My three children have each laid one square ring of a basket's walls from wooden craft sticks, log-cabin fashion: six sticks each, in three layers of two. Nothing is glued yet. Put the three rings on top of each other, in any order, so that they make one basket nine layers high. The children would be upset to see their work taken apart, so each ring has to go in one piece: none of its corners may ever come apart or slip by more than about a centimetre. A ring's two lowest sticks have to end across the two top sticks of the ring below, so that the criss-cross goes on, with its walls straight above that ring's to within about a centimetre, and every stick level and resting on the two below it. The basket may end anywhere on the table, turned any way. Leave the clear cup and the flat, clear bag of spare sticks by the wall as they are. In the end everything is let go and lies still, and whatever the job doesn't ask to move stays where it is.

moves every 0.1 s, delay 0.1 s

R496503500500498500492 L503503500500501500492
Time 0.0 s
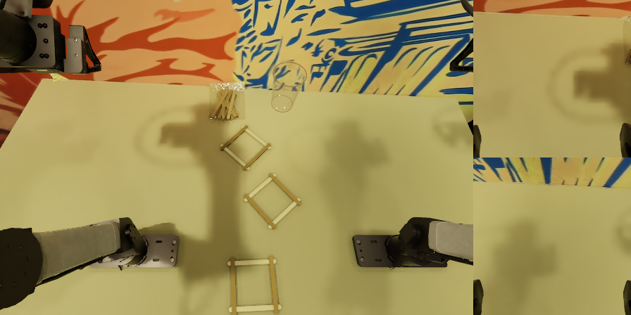C564 R603569328503589546600497498098 L424570330499585552600502499098

R491505500500495500492 L507505501500502500492
R475516500500487500488 L519516502502504500488
R460523500502479500492 L531523503504507500492
R446532497501472500489 L541531500503507499488
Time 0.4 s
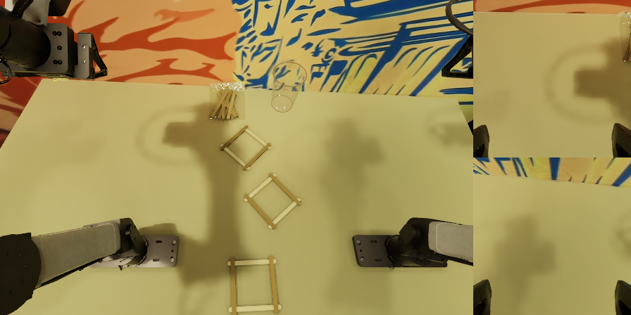C564 R598574328500589545600497506085 L428575331501586552600502495085

R440535496501469501492 L544534500503507499491
R436538496501467501488 L544537501502506499488
R436539496500467501491 L543539501502506499492
R436539495500467501488 L543539501502506499488
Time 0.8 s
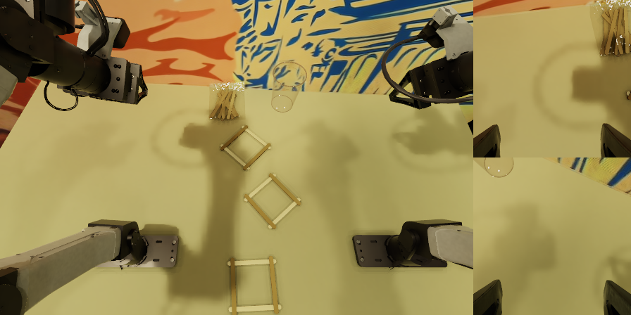C564 R577590328484590541590496543067 L446590333510584553598501480068

R437539495500467501492 L543539501502506499491
R437542495499465501488 L542538501503506499488
R437544495498464500491 L542539502503506499492
R438544494498462500488 L541540502502507499488
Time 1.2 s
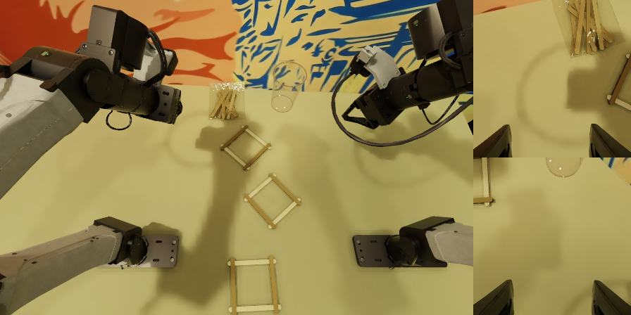C564 R556604328471590533569495572051 L462604334517582555595501468052

R438543494498460500492 L541543502501508499491
R442540493498459500489 L538542501500509499488
R445538493499457501492 L536540501500510499492
R449531495500456502493 L533535501501510499493
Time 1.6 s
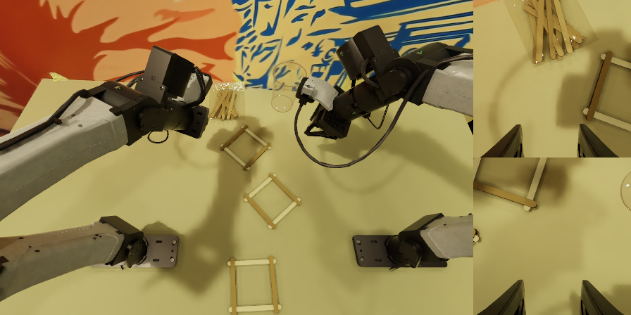C564 R539621326464592515534499594036 L476618336525580554590501457037

R451523499502455504500 L531533499501512499500
R454515502504455506500 L527530498500513499500
R459513502504455506500 L524527498500514499500
R465511500503454506500 L521523498501515499500
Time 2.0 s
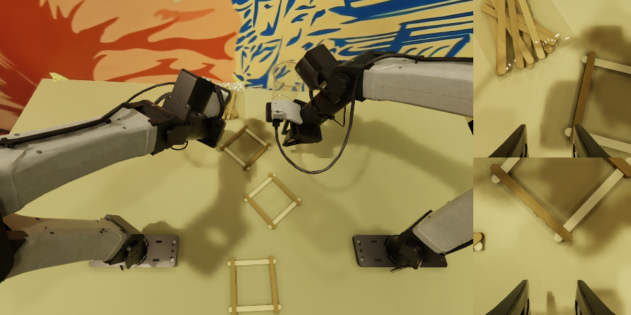C564 R527631327462592497491500600033 L484629337531579553586501448033

R470511500502454506500 L518521498501516499500
R475508500503455506500 L515518497501516498500
R478506501503456507500 L512516496500516498500
R482505501503463507500 L510514496500514498500
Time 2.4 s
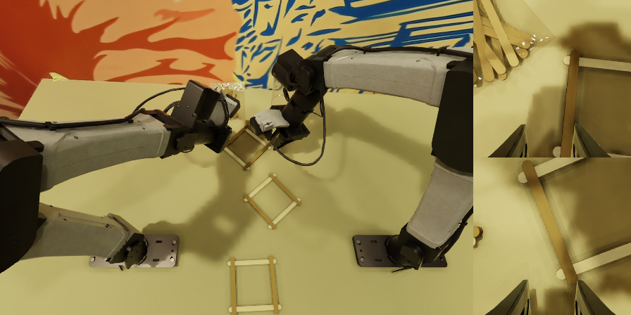C564 R522637326468592478450503587033 L489635337539578549577501437033

R484506502503470507500 L507512497500511498500
R488505501503481506500 L504510499500507499500
R490503500502488505500 L502508499500505499500
R491500500501494504500 L502504500500503499500
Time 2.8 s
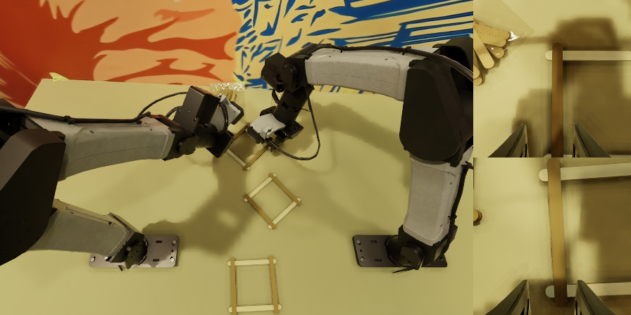C564 R520640327471592473432500573033 L491639336543577546572501431033

R492499501500497504500 L501502500
R492499501500498503500
R492499500500498503500
R492499501500499503500
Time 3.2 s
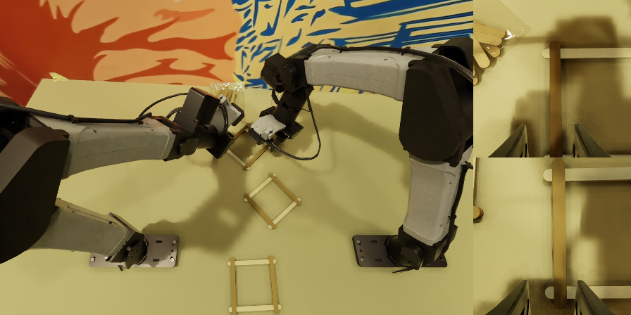C564 R520640327471592473430499571033 L491639336544577546571501430033

R492499500
R493499500
R494498500
R496498501
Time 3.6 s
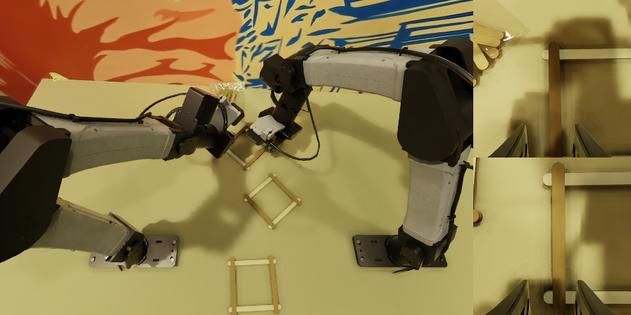C564 R519640326470591472429498571033 L491639336545577545571500429033

R497498501
hold
hold
hold
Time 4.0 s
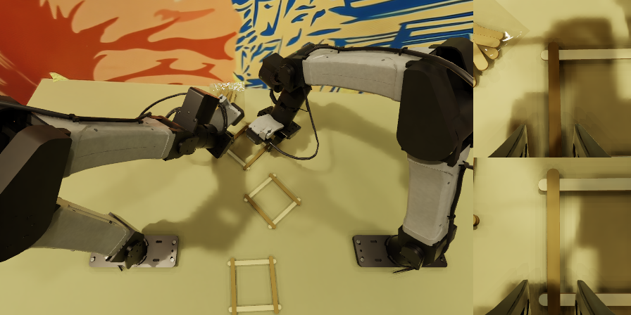C564 R518639326469591472429498571033 L491639336545577545571500429033

hold
R499504500 L501504499
R497507499 L502508497
R497508498 L502511495
R498508496 L502510494
R500506496 L501506496
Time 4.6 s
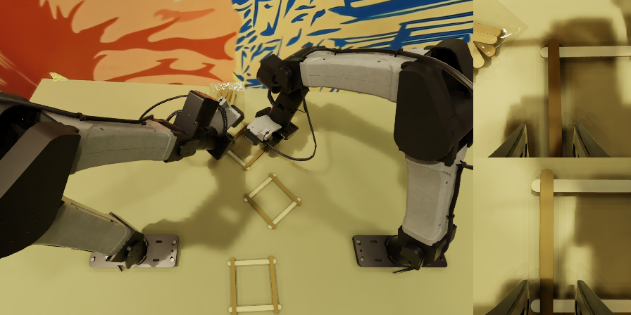C564 R516641327468591473428496570033 L491642336545577545571500429033

R502505496 L501503498
R503505496 L501502498
R503505496 L501502498
R503505496 L502502498
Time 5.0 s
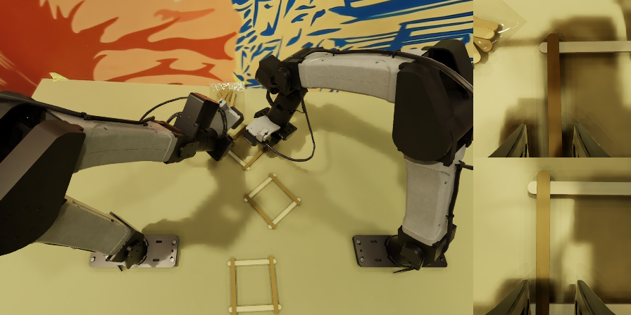C564 R516641327468591474428495569033 L491643336545577545571500429033

R503505496 L502502498
R503505496 L502501498
R503505496 L502501498
R504509495498500499500 L500506496499499501500
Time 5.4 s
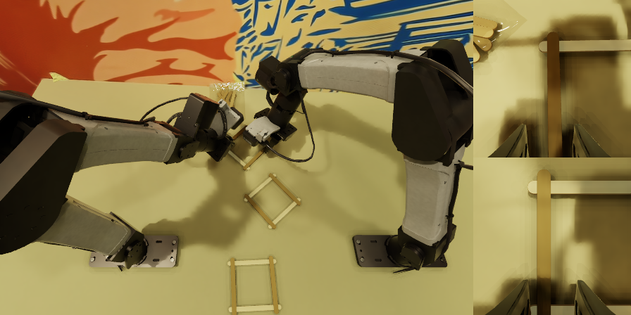C564 R516642326469591473429497570033 L491643336545577545571500429033

R504512494497500498500 L499510494497500502500
R505513494496500497491 L497513492496500503491
R505513494496500497491 L497512492497500502491
R505513494497500497489 L497512492496500502488
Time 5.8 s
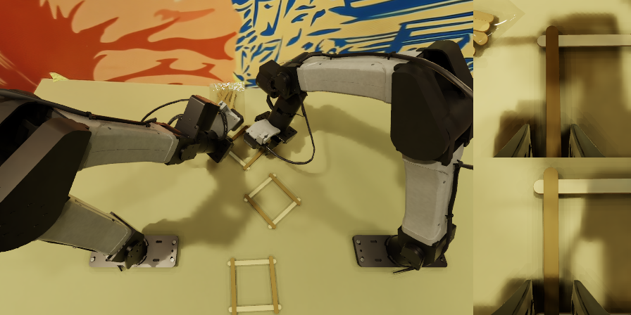C564 R516643325469590471429498571025 L491644335545577545571500430025

R506514495497500496493 L496513491496500503492
R507513496498500496486 L496512491496500503487
R507513497498499496489 L497511491495500503490
R506510499499499496500 L498509492496500502500
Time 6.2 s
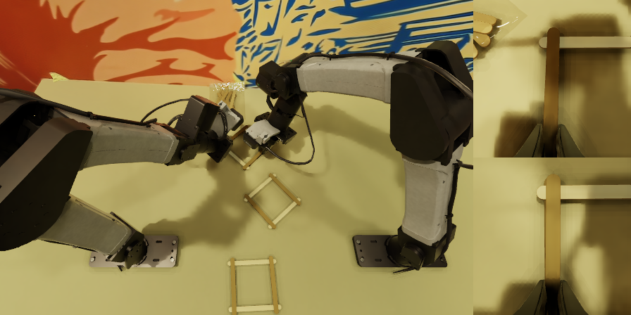C564 R516643325468590470430498571010 L491644336545577546571501430010

R505508500501499497500 L499506493497501501500
R502494502503499500500 L504492500500501499500
R500480503505499502500 L509477508504501497500
R499479502505499502500 L509476507504501497500
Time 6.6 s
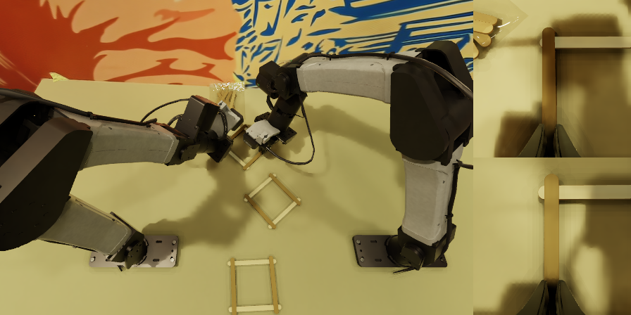C564 R516643324468590470430498571008 L491644336544577546572501430009

R499478503505499502500 L510476508504500497500
R499476502505500502500 L510476505504500497500
R500475500505500502500 L508477501503500498500
R502473495505501502500 L508478495502500498500
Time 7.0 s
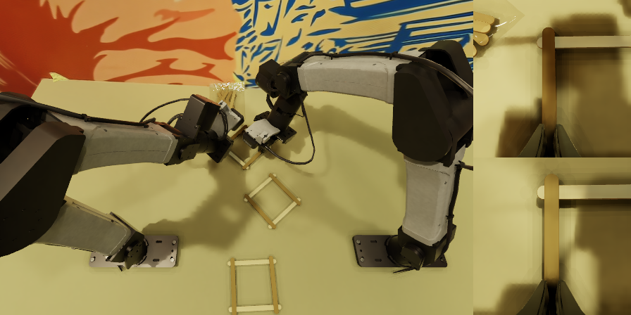C564 R515641324467590471429497571008 L491642334544578545571500430009

R504472491505501502500 L507480490502499499500
R507474485504502502500 L510481485
R508476480504502502500 L511483481
R511480474503503501500 L510488476501499500500
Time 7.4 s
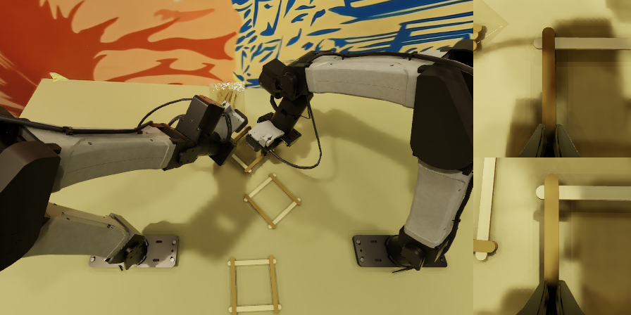C564 R518637318467590471430497572008 L495638329546577545570500428009

R512484471503503501500 L509491472
R514487468503504501500 L510493470
R515489466502504501500 L511494468501498499500
R516490465502504501500 L511495468
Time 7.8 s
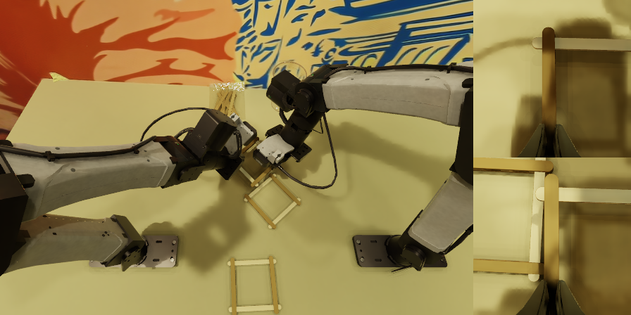C564 R522636306466590472432497573008 L500637318547577543568500426009

R515492466502504501500 L511496468501497500500
R514492467502504501500 L511495470501497500500
R513493470502504501500 L510495473502497499500
R511494474503503502500 L508499476502497500500
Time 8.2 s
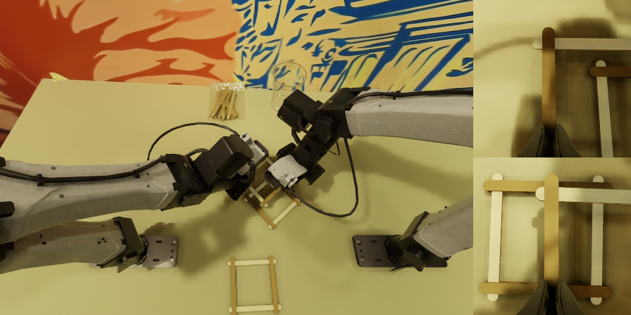C564 R527636293466590473434498575008 L505637306548577541565500424009

R510495477503503502500 L506503479501498501500
R508496483503502501500 L505503484
R506497487503502501500 L504504488501498501500
R504500493503502501500 L501505493
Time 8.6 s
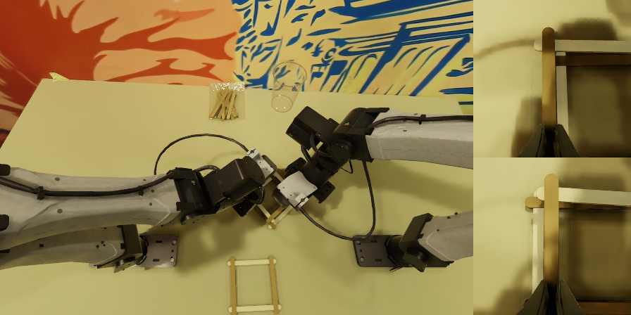C564 R530637285465590473435497576008 L508638298549577540564500423009

R503502496502501500500 L500505496501499501500
R504504500502501499500 L499505499
R505507503502501498500 L500504499501499500500
R504506503502500498500 L499503499
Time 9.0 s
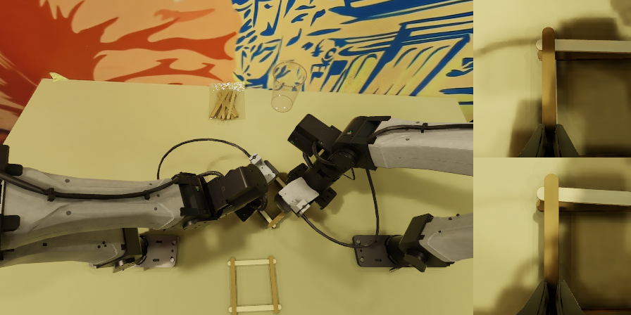C564 R531638284465590473436498577008 L509640297549577540564499423009

R504504504
R503501504
R502500504503500499500
R502500505503500499500
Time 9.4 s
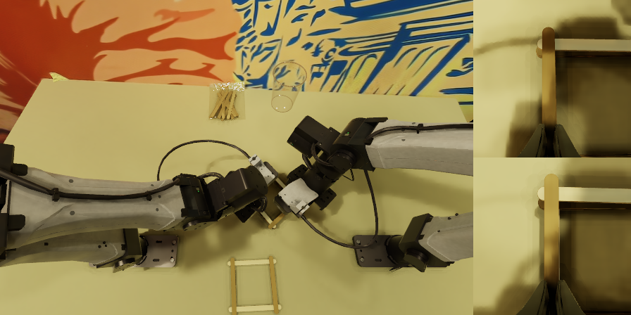C564 R532639283466590473436499577008 L509640297549577540564499423009

R502500505503500499500
R502500504
R502499503
R501499503
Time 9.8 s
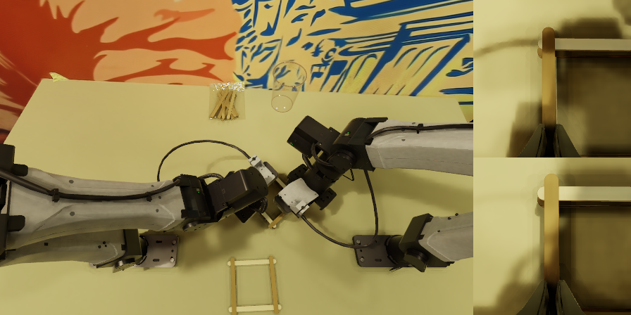C564 R532640284467591474436499577008 L508640297548577541565500424009

R501499502
R501499502
R500498501
R500498501
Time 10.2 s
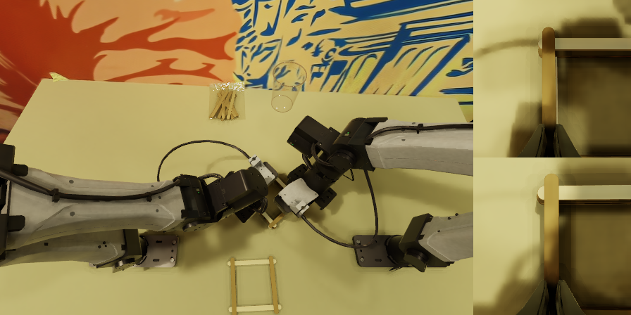C564 R532640284467591474436498576008 L508640297548577542565500424009

hold
hold
hold
hold
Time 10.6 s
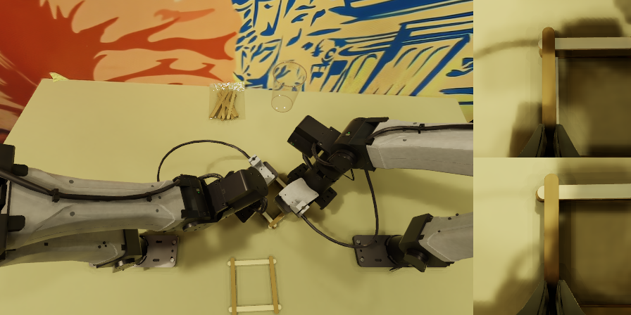C564 R532640284467591475436498576008 L508640297548577542565501424009

R499501499 L501502499499501500500
R499503499 L501504499
R500504499 L501504499
R500504499 L501505498
R500504499 L500504498
R500504498 L500504498
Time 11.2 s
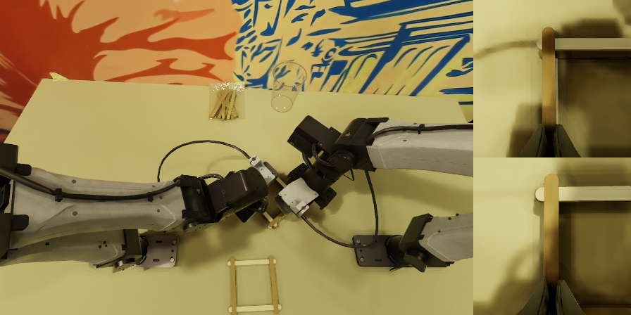C564 R532640285467591476436497576008 L509641297549577542565500424009

R500504498 L500504498
R500504498 L500504498
R500504499 L500504498
R500504499 L500503499
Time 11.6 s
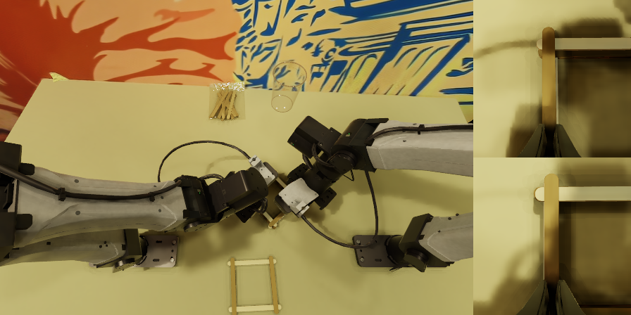C564 R532640285467591476436497576008 L509641297548577542565501424009

R500504498 L500503499
R500503498 L500502499
R500502498499500500524 L500501499499501500524
R500501499499500500524 L500500500499501499524
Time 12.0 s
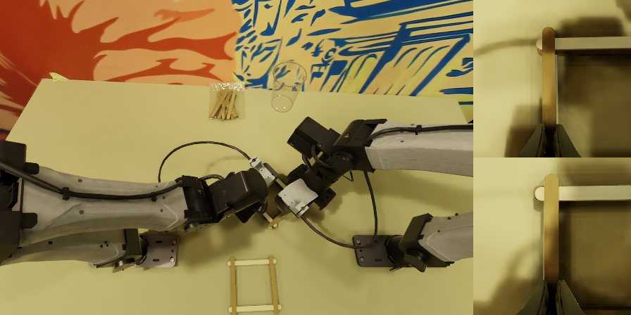C564 R532641285467591476436497576019 L509642297548577541565500424020

R500500499499500500513 L500500501500500500513
hold
L500499502
L500499502
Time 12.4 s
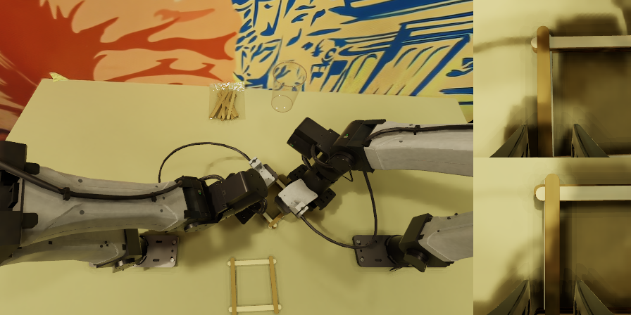C564 R532641284467591475436497576032 L509642296549578539564499423032

R499489501501500502500 L506484504502500497500
R498480502502501503500 L511468506503500494500
R497473499502509504500 L509460505504508494500
R496469497502517504500 L510453504504517493500
R495472491500529503500 L506460499504528495500
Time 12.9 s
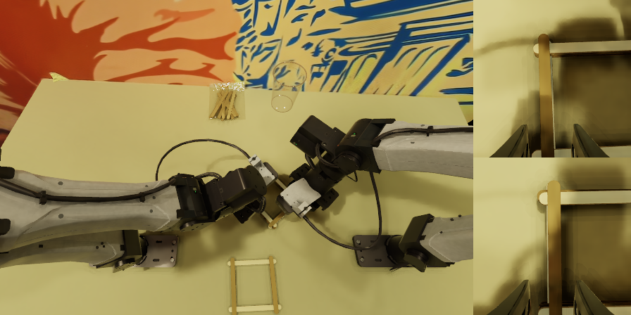C564 R531635285462590480440493580032 L508636297552577538560500420032

R497480483497538500500 L506466493504537496500
R495486477496544498500 L508475485503544498500
R492488477495549498500 L510480480502548499500
R482486473494552499500 L514481476502550497500
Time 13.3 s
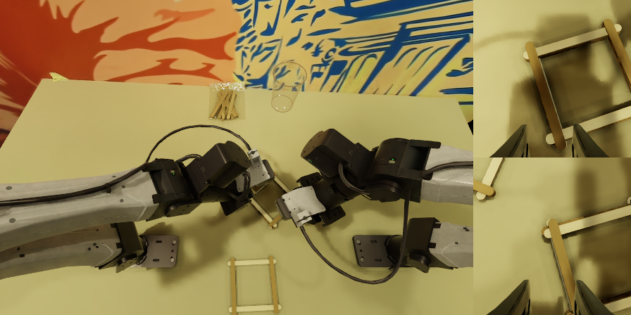C564 R529629274455589490467494594032 L506632294559579518529500404032

R474484472494555500500 L516480474503550495500
R471489469495558499500 L519482470502550494500
R469491469497560499500 L521482468502550493500
R460490471499562502500 L524484466502549492500
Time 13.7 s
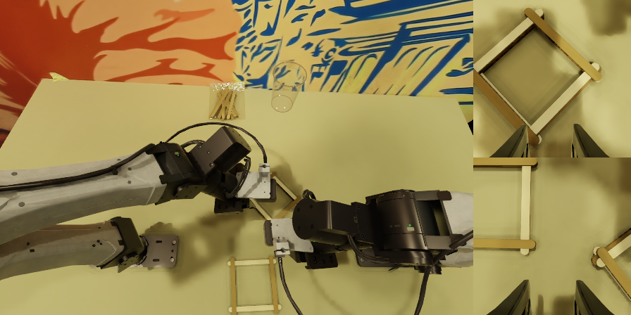C564 R521629256461592502506500600032 L509631285558581488482498402032

R454489471500562505500 L526485464502548492500
R453489473501561507500 L526488460501547492500
R453490474501559509500 L526490458501547491500
R455490477502557511500 L523492457500546491500
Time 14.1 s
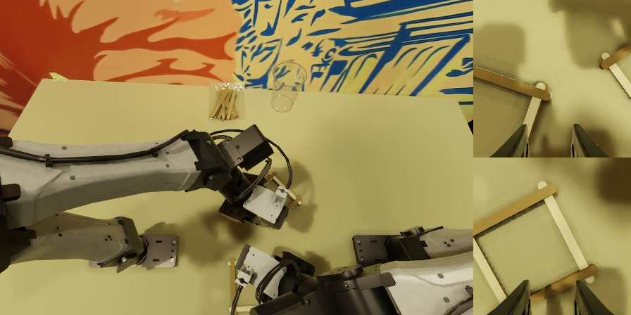C564 R509631242473594521554497584032 L514632274545581462439497421032

R458492479502556512500 L521493458500546491500
R464494483503554511500 L517495460499545492500
R467496485503552511500 L515496463499545491500
R473497491503550511500 L512498467498544492500
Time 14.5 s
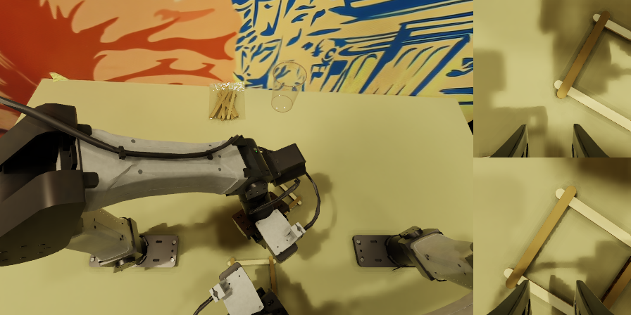C564 R500633235487594533585493552032 L517633262526580446413495451032

R478498495504548511500 L510499471498543492500
R482503499504537510500 L505506474497532493500
R484509501503526510500 L501513475497523493500
R492509504503515507500 L502510482498513494500
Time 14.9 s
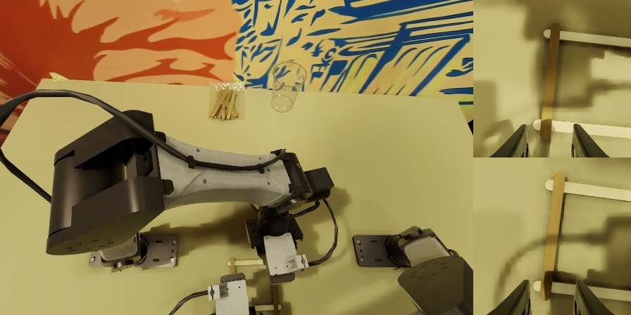C564 R495637232501592539599495510032 L517637252502579439400496492032

R496506506504509504500 L504506489498506495500
R496501505503505504500 L501503493498502498500
R496500504503503503500 L498502494497501500500
R496499504503502503500 L498501494497501501500
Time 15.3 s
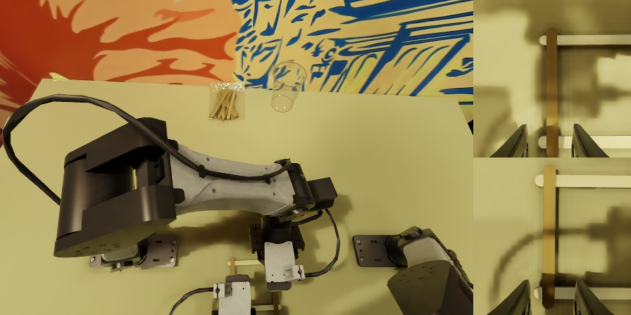C564 R495638232502592539600496504032 L519639250503579439400500496032

R495499504503501503500 L498500494497501501500
R495499504503501503500 L499500494497501501500
R496499504503501503500 L499500494497501500500
R497499504503501502500 L500500495
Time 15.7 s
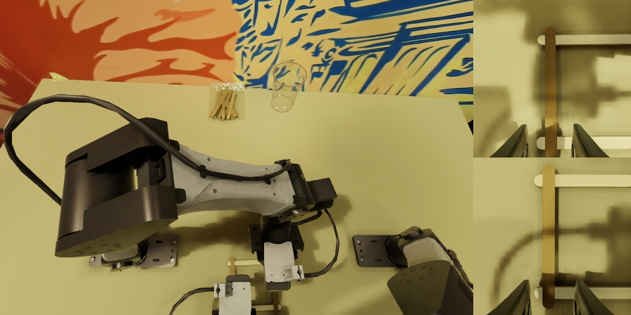C564 R495638232502592539600496503032 L519639250502579439400500497032

R497499505503500502500 L499499496
R497499504503500501500 L499500497
R498499503 L499500498
R498500501
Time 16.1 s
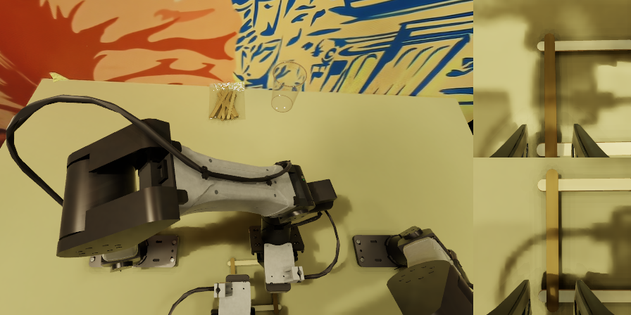C564 R495638233501591541600498503032 L519639249502578437400500497032

R498498500
R498497500
R499497499
R499497499
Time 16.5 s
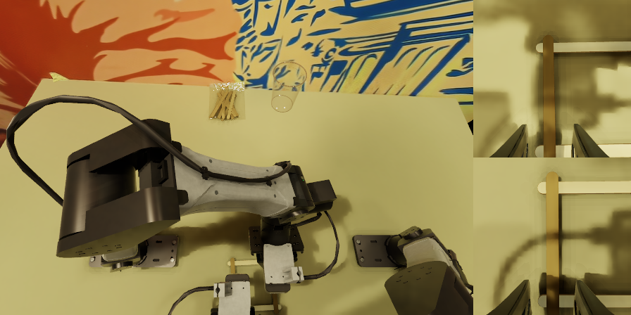C564 R495639233501591542600498503032 L518639249502578437400500497032

R499498499
R499498499
hold
hold
hold
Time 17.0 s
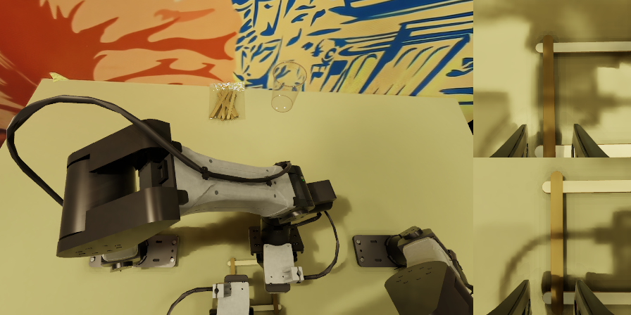C564 R494638233500591541600499503032 L518639249502578437400500497032

hold
R501505502 L501505499
R501510503 L502509498
R502512504 L501511497
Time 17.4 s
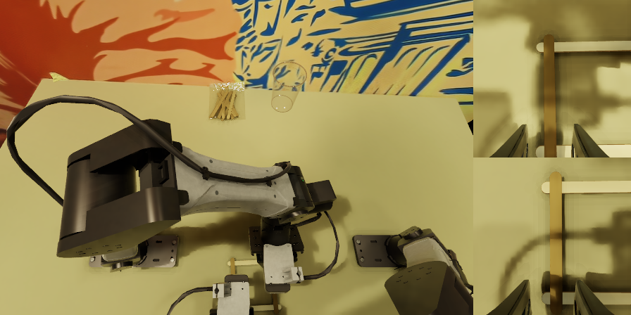C564 R494638233500591541600499503032 L519640248502578437400501498032

R504514506 L500510497
R505512507 L500506498
R504510506 L501503499
R504509505 L501502499
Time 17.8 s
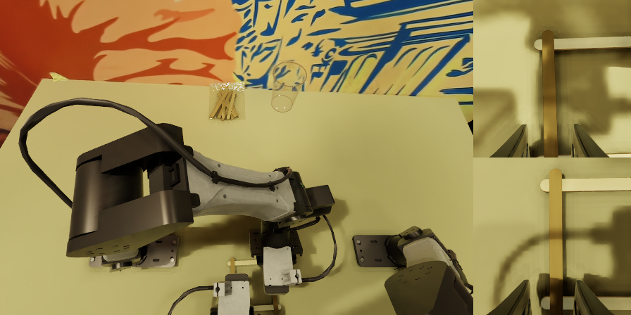C564 R494640233500591541600499502032 L519643248502578437400501499032

R504509505 L501502499
R504509505
R504508505
R503508505
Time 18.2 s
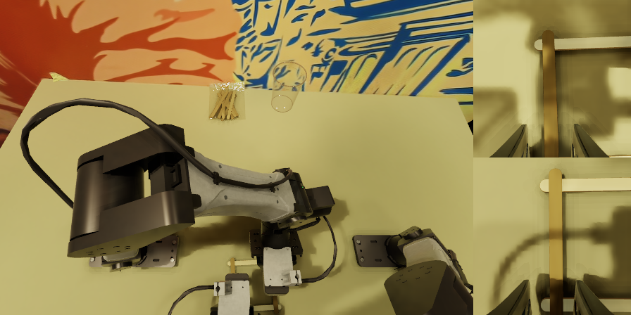C564 R494640233500591541600499502032 L519643247502578437400501499032

R503508505 L500502500
R505512505501500497500 L498505499499498502500
R506514504502500496500 L495508499499499504500
R507515503502499496492 L494509499499499505492
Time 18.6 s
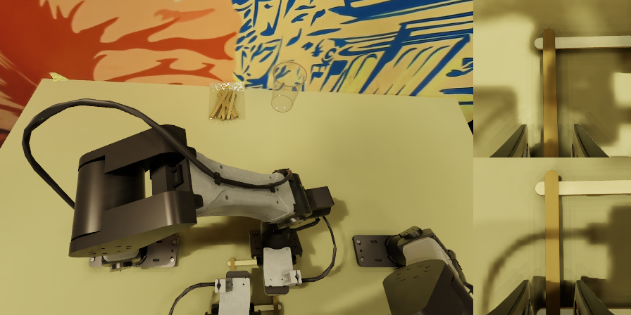C564 R495643235502591542600497502032 L518644247501577437400499498032

R507514503502499496492 L494508499499500504492
R509514503502500495489 L493509500500500504489
R510514502501500495493 L493510501501500504492
R508514501500500495487 L493509502502500504486
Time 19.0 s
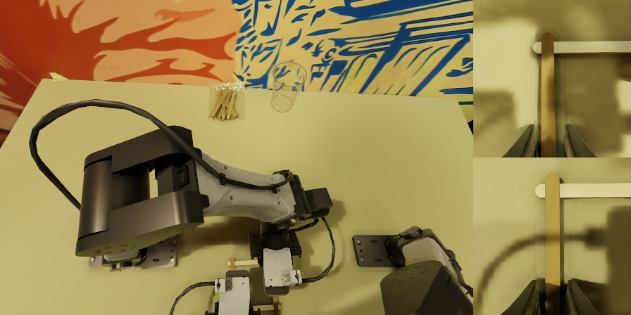C564 R494643235501590544600498503018 L518644246501575434400499497018

R509513500500500495489 L493509503503500504489
R507510499499500496500 L495506504503500503500
R505507498498501497500 L497504504504500502500
R502494498498500500500 L506492508504499497500
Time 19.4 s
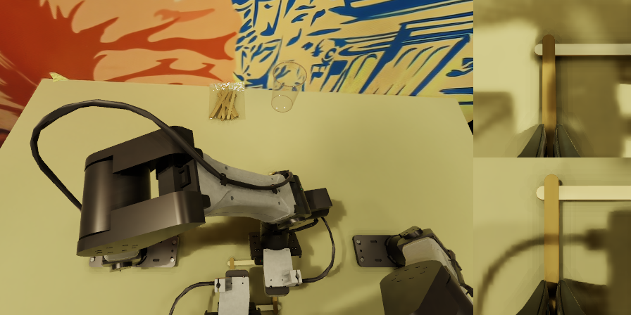C564 R494643236500590544600498503008 L518644246501575434400499497008

R499480499497500504500 L514479511504498492500
R499478500497500503500 L514478512504498492500
R500477500497499503500 L514477512504498492500
R499476501497498503500 L513476513503498493500
R499475502497496503500 L513475515503497494500
R503473508498493502500 L514472522503494494500
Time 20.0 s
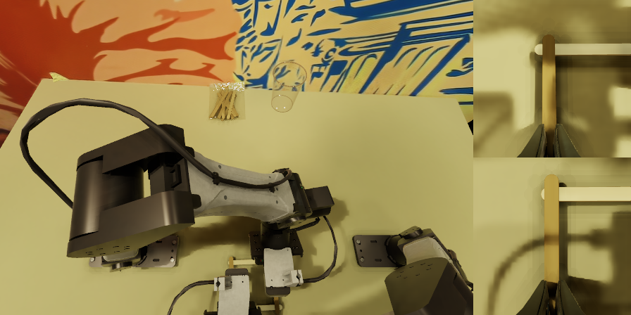C564 R494640236499590543600499505008 L519641247502576435400500496008

R506471513499491502500 L515469528504492493500
R508472520499487502500 L514475536503489495500
R508474524500485501500 L513481541503487498500
R512479530501481500500 L513486548502485499500
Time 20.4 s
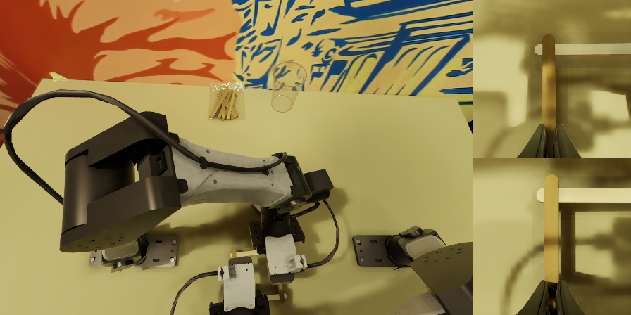C564 R498636242496590542599498514008 L521637255509576435401500486008

R515483532501479499500 L513489553502483499500
R517487535500476499500 L515492559503481498500
R518490535499475499500 L515494562503480498500
R518491535499474499500 L514494563503480498500
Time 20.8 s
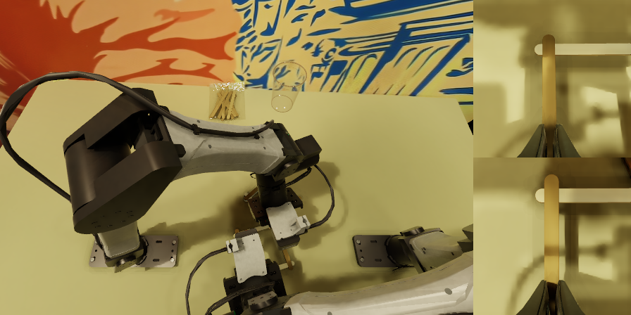C564 R503635255488591541595498532008 L523636271521576438406500467008

R519492535500474499500 L513494562503480498500
R517492532500475499500 L512494559502481499500
R517493530500476500500 L511493556502482499500
R513494526499479501500 L509494550502484499500
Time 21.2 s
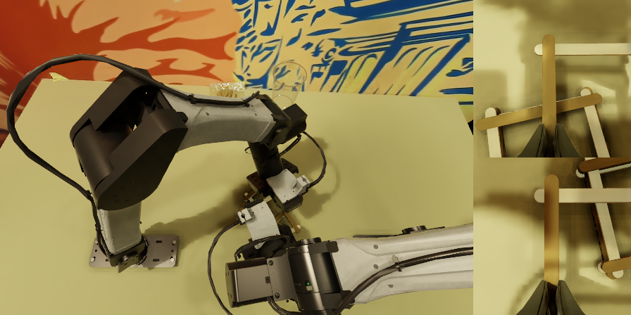C564 R510635268480590538586498550008 L526636288533576444414500449008

R511494522499481501500 L508494546502485498500
R509496516499485501500 L507496539503488498500
R506496512499488502500 L507497533503490498500
R504501506499491501500 L503501523502493499500
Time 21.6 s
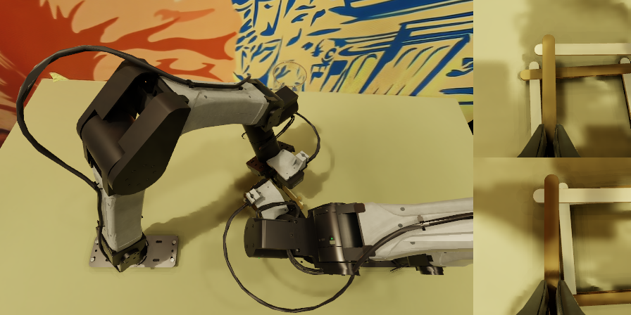C564 R514635277475590535579498561008 L527636299540576449422500438008

R502504503498494501500 L499505517501495501500
R501505500499496500500 L498505510
R502506499499498499500 L499505505502499502500
R501504498 L498503504
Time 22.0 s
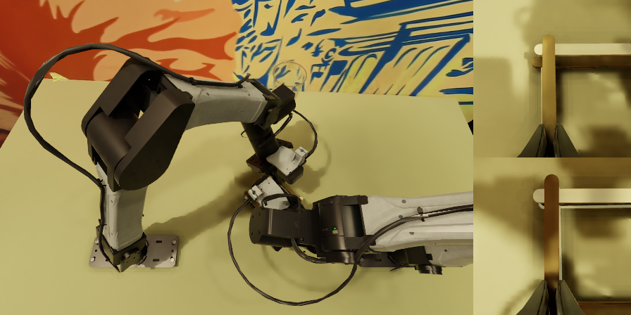C564 R515637278475590534577498564008 L528638300541576450423499436008

R501503498 L498503505
R501501498 L497502506
R501501498 L497502506
L497502506
L497502506
L498502505
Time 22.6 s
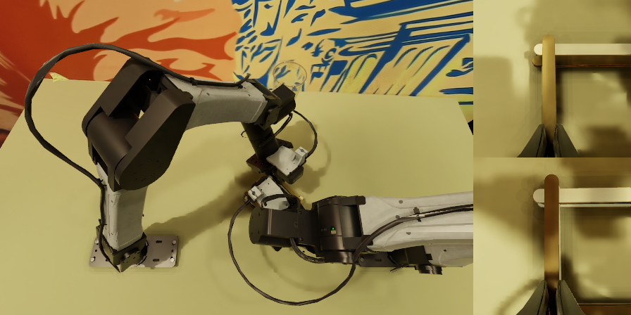C564 R515638278475591534577497564008 L527638301541577450423499436008

L499501504
L499501503
L499500503
L500500502
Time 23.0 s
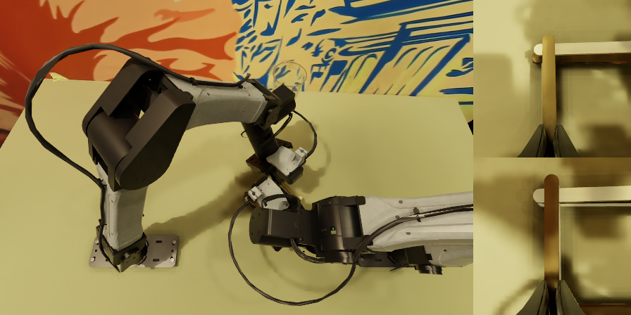C564 R515638278475591534577497564008 L527639301540577451423499436008

L500500502
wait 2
R499498499 L501499501
R499498500 L501499501
R499498500
R499498500 L501499501
R499498500 L501498501
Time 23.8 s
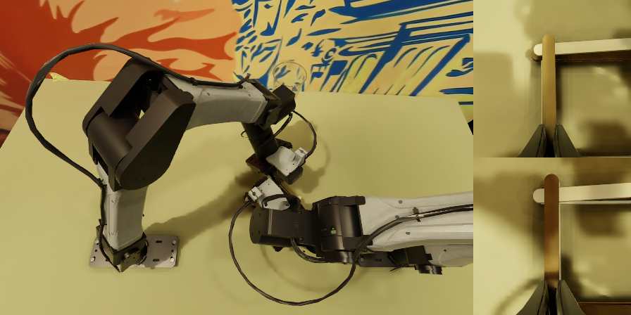C564 R515638278475591533577498564008 L527639301540578452423499436008

R499500500 L501501501
R500503500 L501503501
R500503500 L501503501
R500503500 L500503500
R499502500
R498502500
R498501501 L499502500
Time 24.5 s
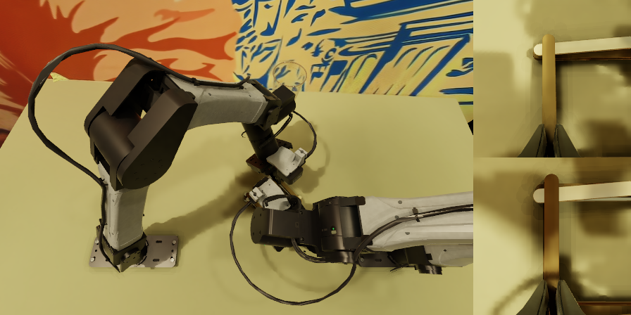C564 R516639278475591533577497564008 L527640301540578452423499436008

R498502501 L499502500
R498502500 L499503499
R498502500 L499502499
R500502500 L498502497
R500502500 L498503497
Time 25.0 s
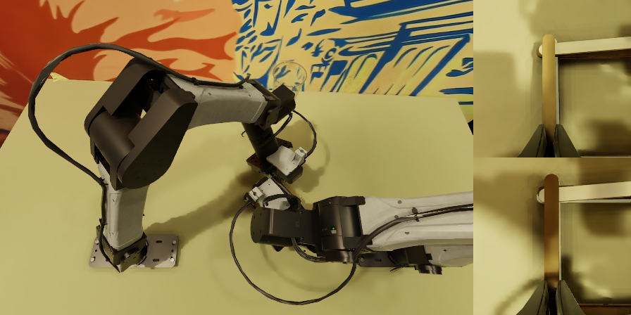C564 R515639278474591533576499564008 L528640302541578453424501435008

R501502501501500499524 L498503497498501500524
R501502501501500499524 L498502497498501500524
R501502501501500499513 L499501497498501500513
R501502501 L499500497
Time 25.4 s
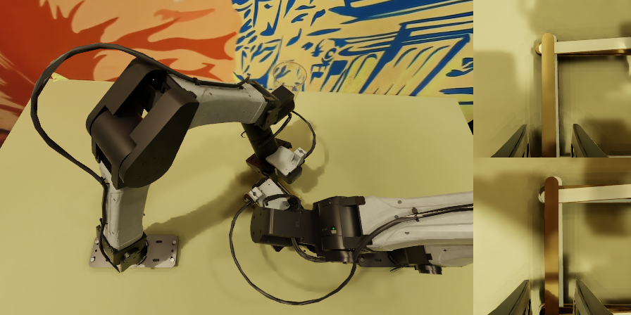C564 R515639278474591532576499564032 L527641302540578452424500436031

R501502501 L500499497
R501502501 L501499498
R494488502501501503500 L505483502502500496500
R488474502502501506500 L509468507505500494500
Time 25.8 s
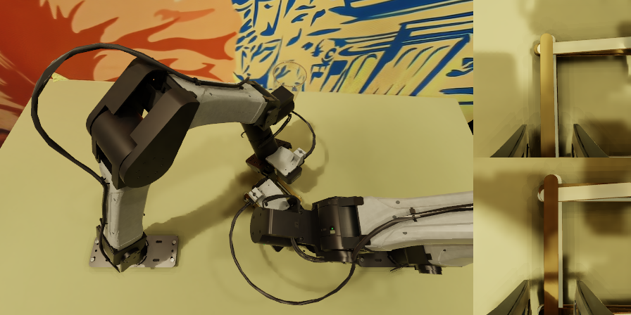C564 R515640278474591532576499565032 L527641302540578452423500436032

R490462500502500507500 L507457508505500494500
R491450498502500508500 L506445510507500493500
R499446494501501507500 L501440513508500492500
R507449489501501506500 L493441514507500493500
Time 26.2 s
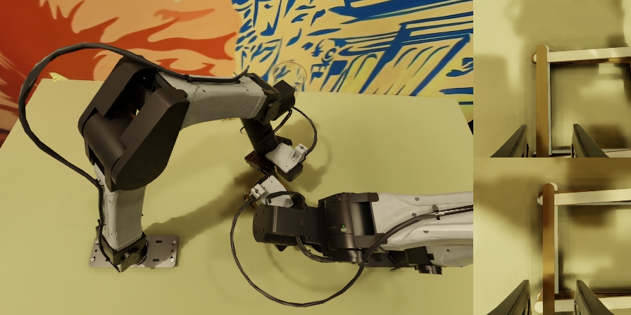C564 R516631277474591533576499565032 L526632302540578451423499436032

R517462485500501504500 L486450515506500494500
R525474484500502502500 L484457516507500494500
R517484488501503501500 L487478511504501496500
R508492493501503501500 L491495505501502499500
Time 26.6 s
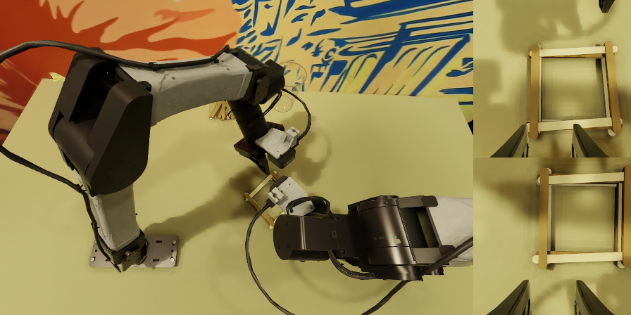C564 R524623271474591532575498566032 L519623305541577451424499435032

R504497498501503501500 L497499502
R503497500 L499498501
R503497500 L500498502
R503497500 L500497501
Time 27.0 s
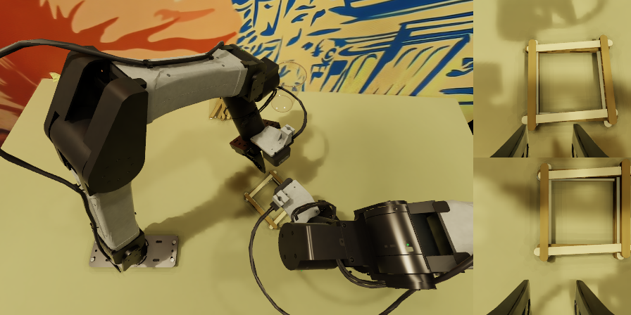C564 R524623271474591533576498565032 L518624305540577451423500436032

R503498500 L500497502
R503498500 L500497502
R503498500 L501497502
R502497500 L502497502
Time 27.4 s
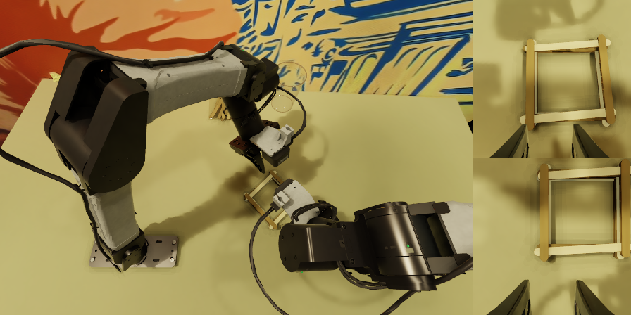C564 R524622271474591533576498565032 L517624305540577451423499436032

R501498500 L502497502
L502497502
L502498502
L501498502
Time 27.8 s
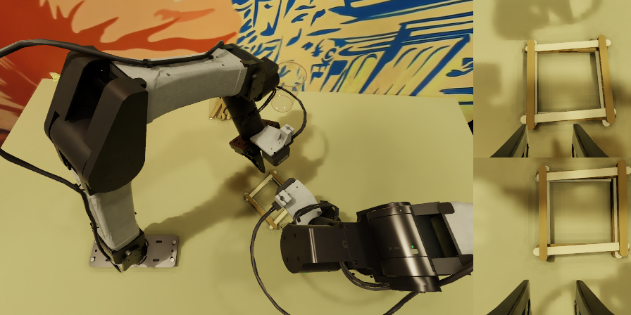C564 R524622271474590534577498564032 L518623305540577451423499436032

hold
hold
hold
hold
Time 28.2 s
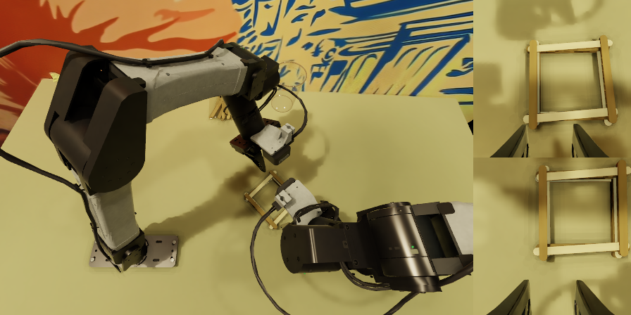C564 R524622271474590534577498564032 L518623305540577451423500436032

hold
hold
hold
hold
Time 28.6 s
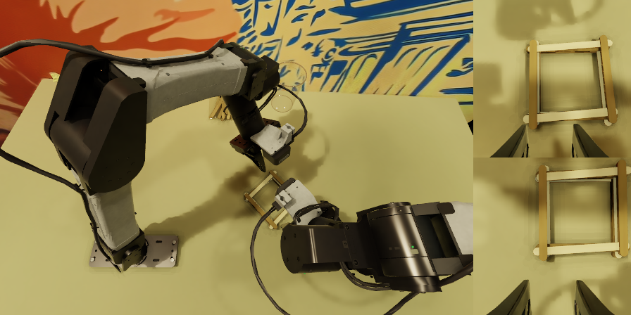C564 R524622271474590534577498564032 L518623305540577451423500436032

hold
hold
hold
hold
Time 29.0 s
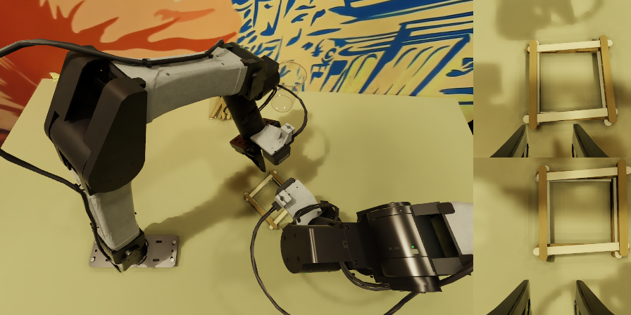C564 R524622271474590534577498564032 L518623305540577451423500436032

hold
hold
hold
hold
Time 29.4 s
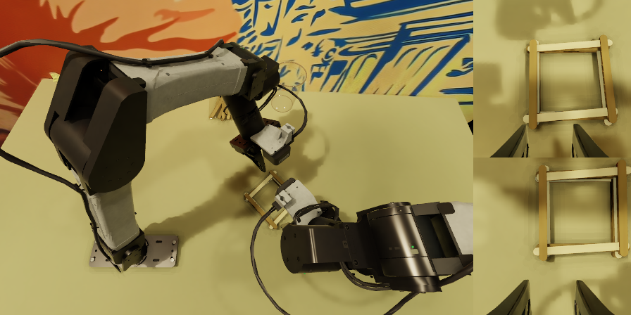C564 R524622271474590534577498564032 L518623305540577451423500436032

done
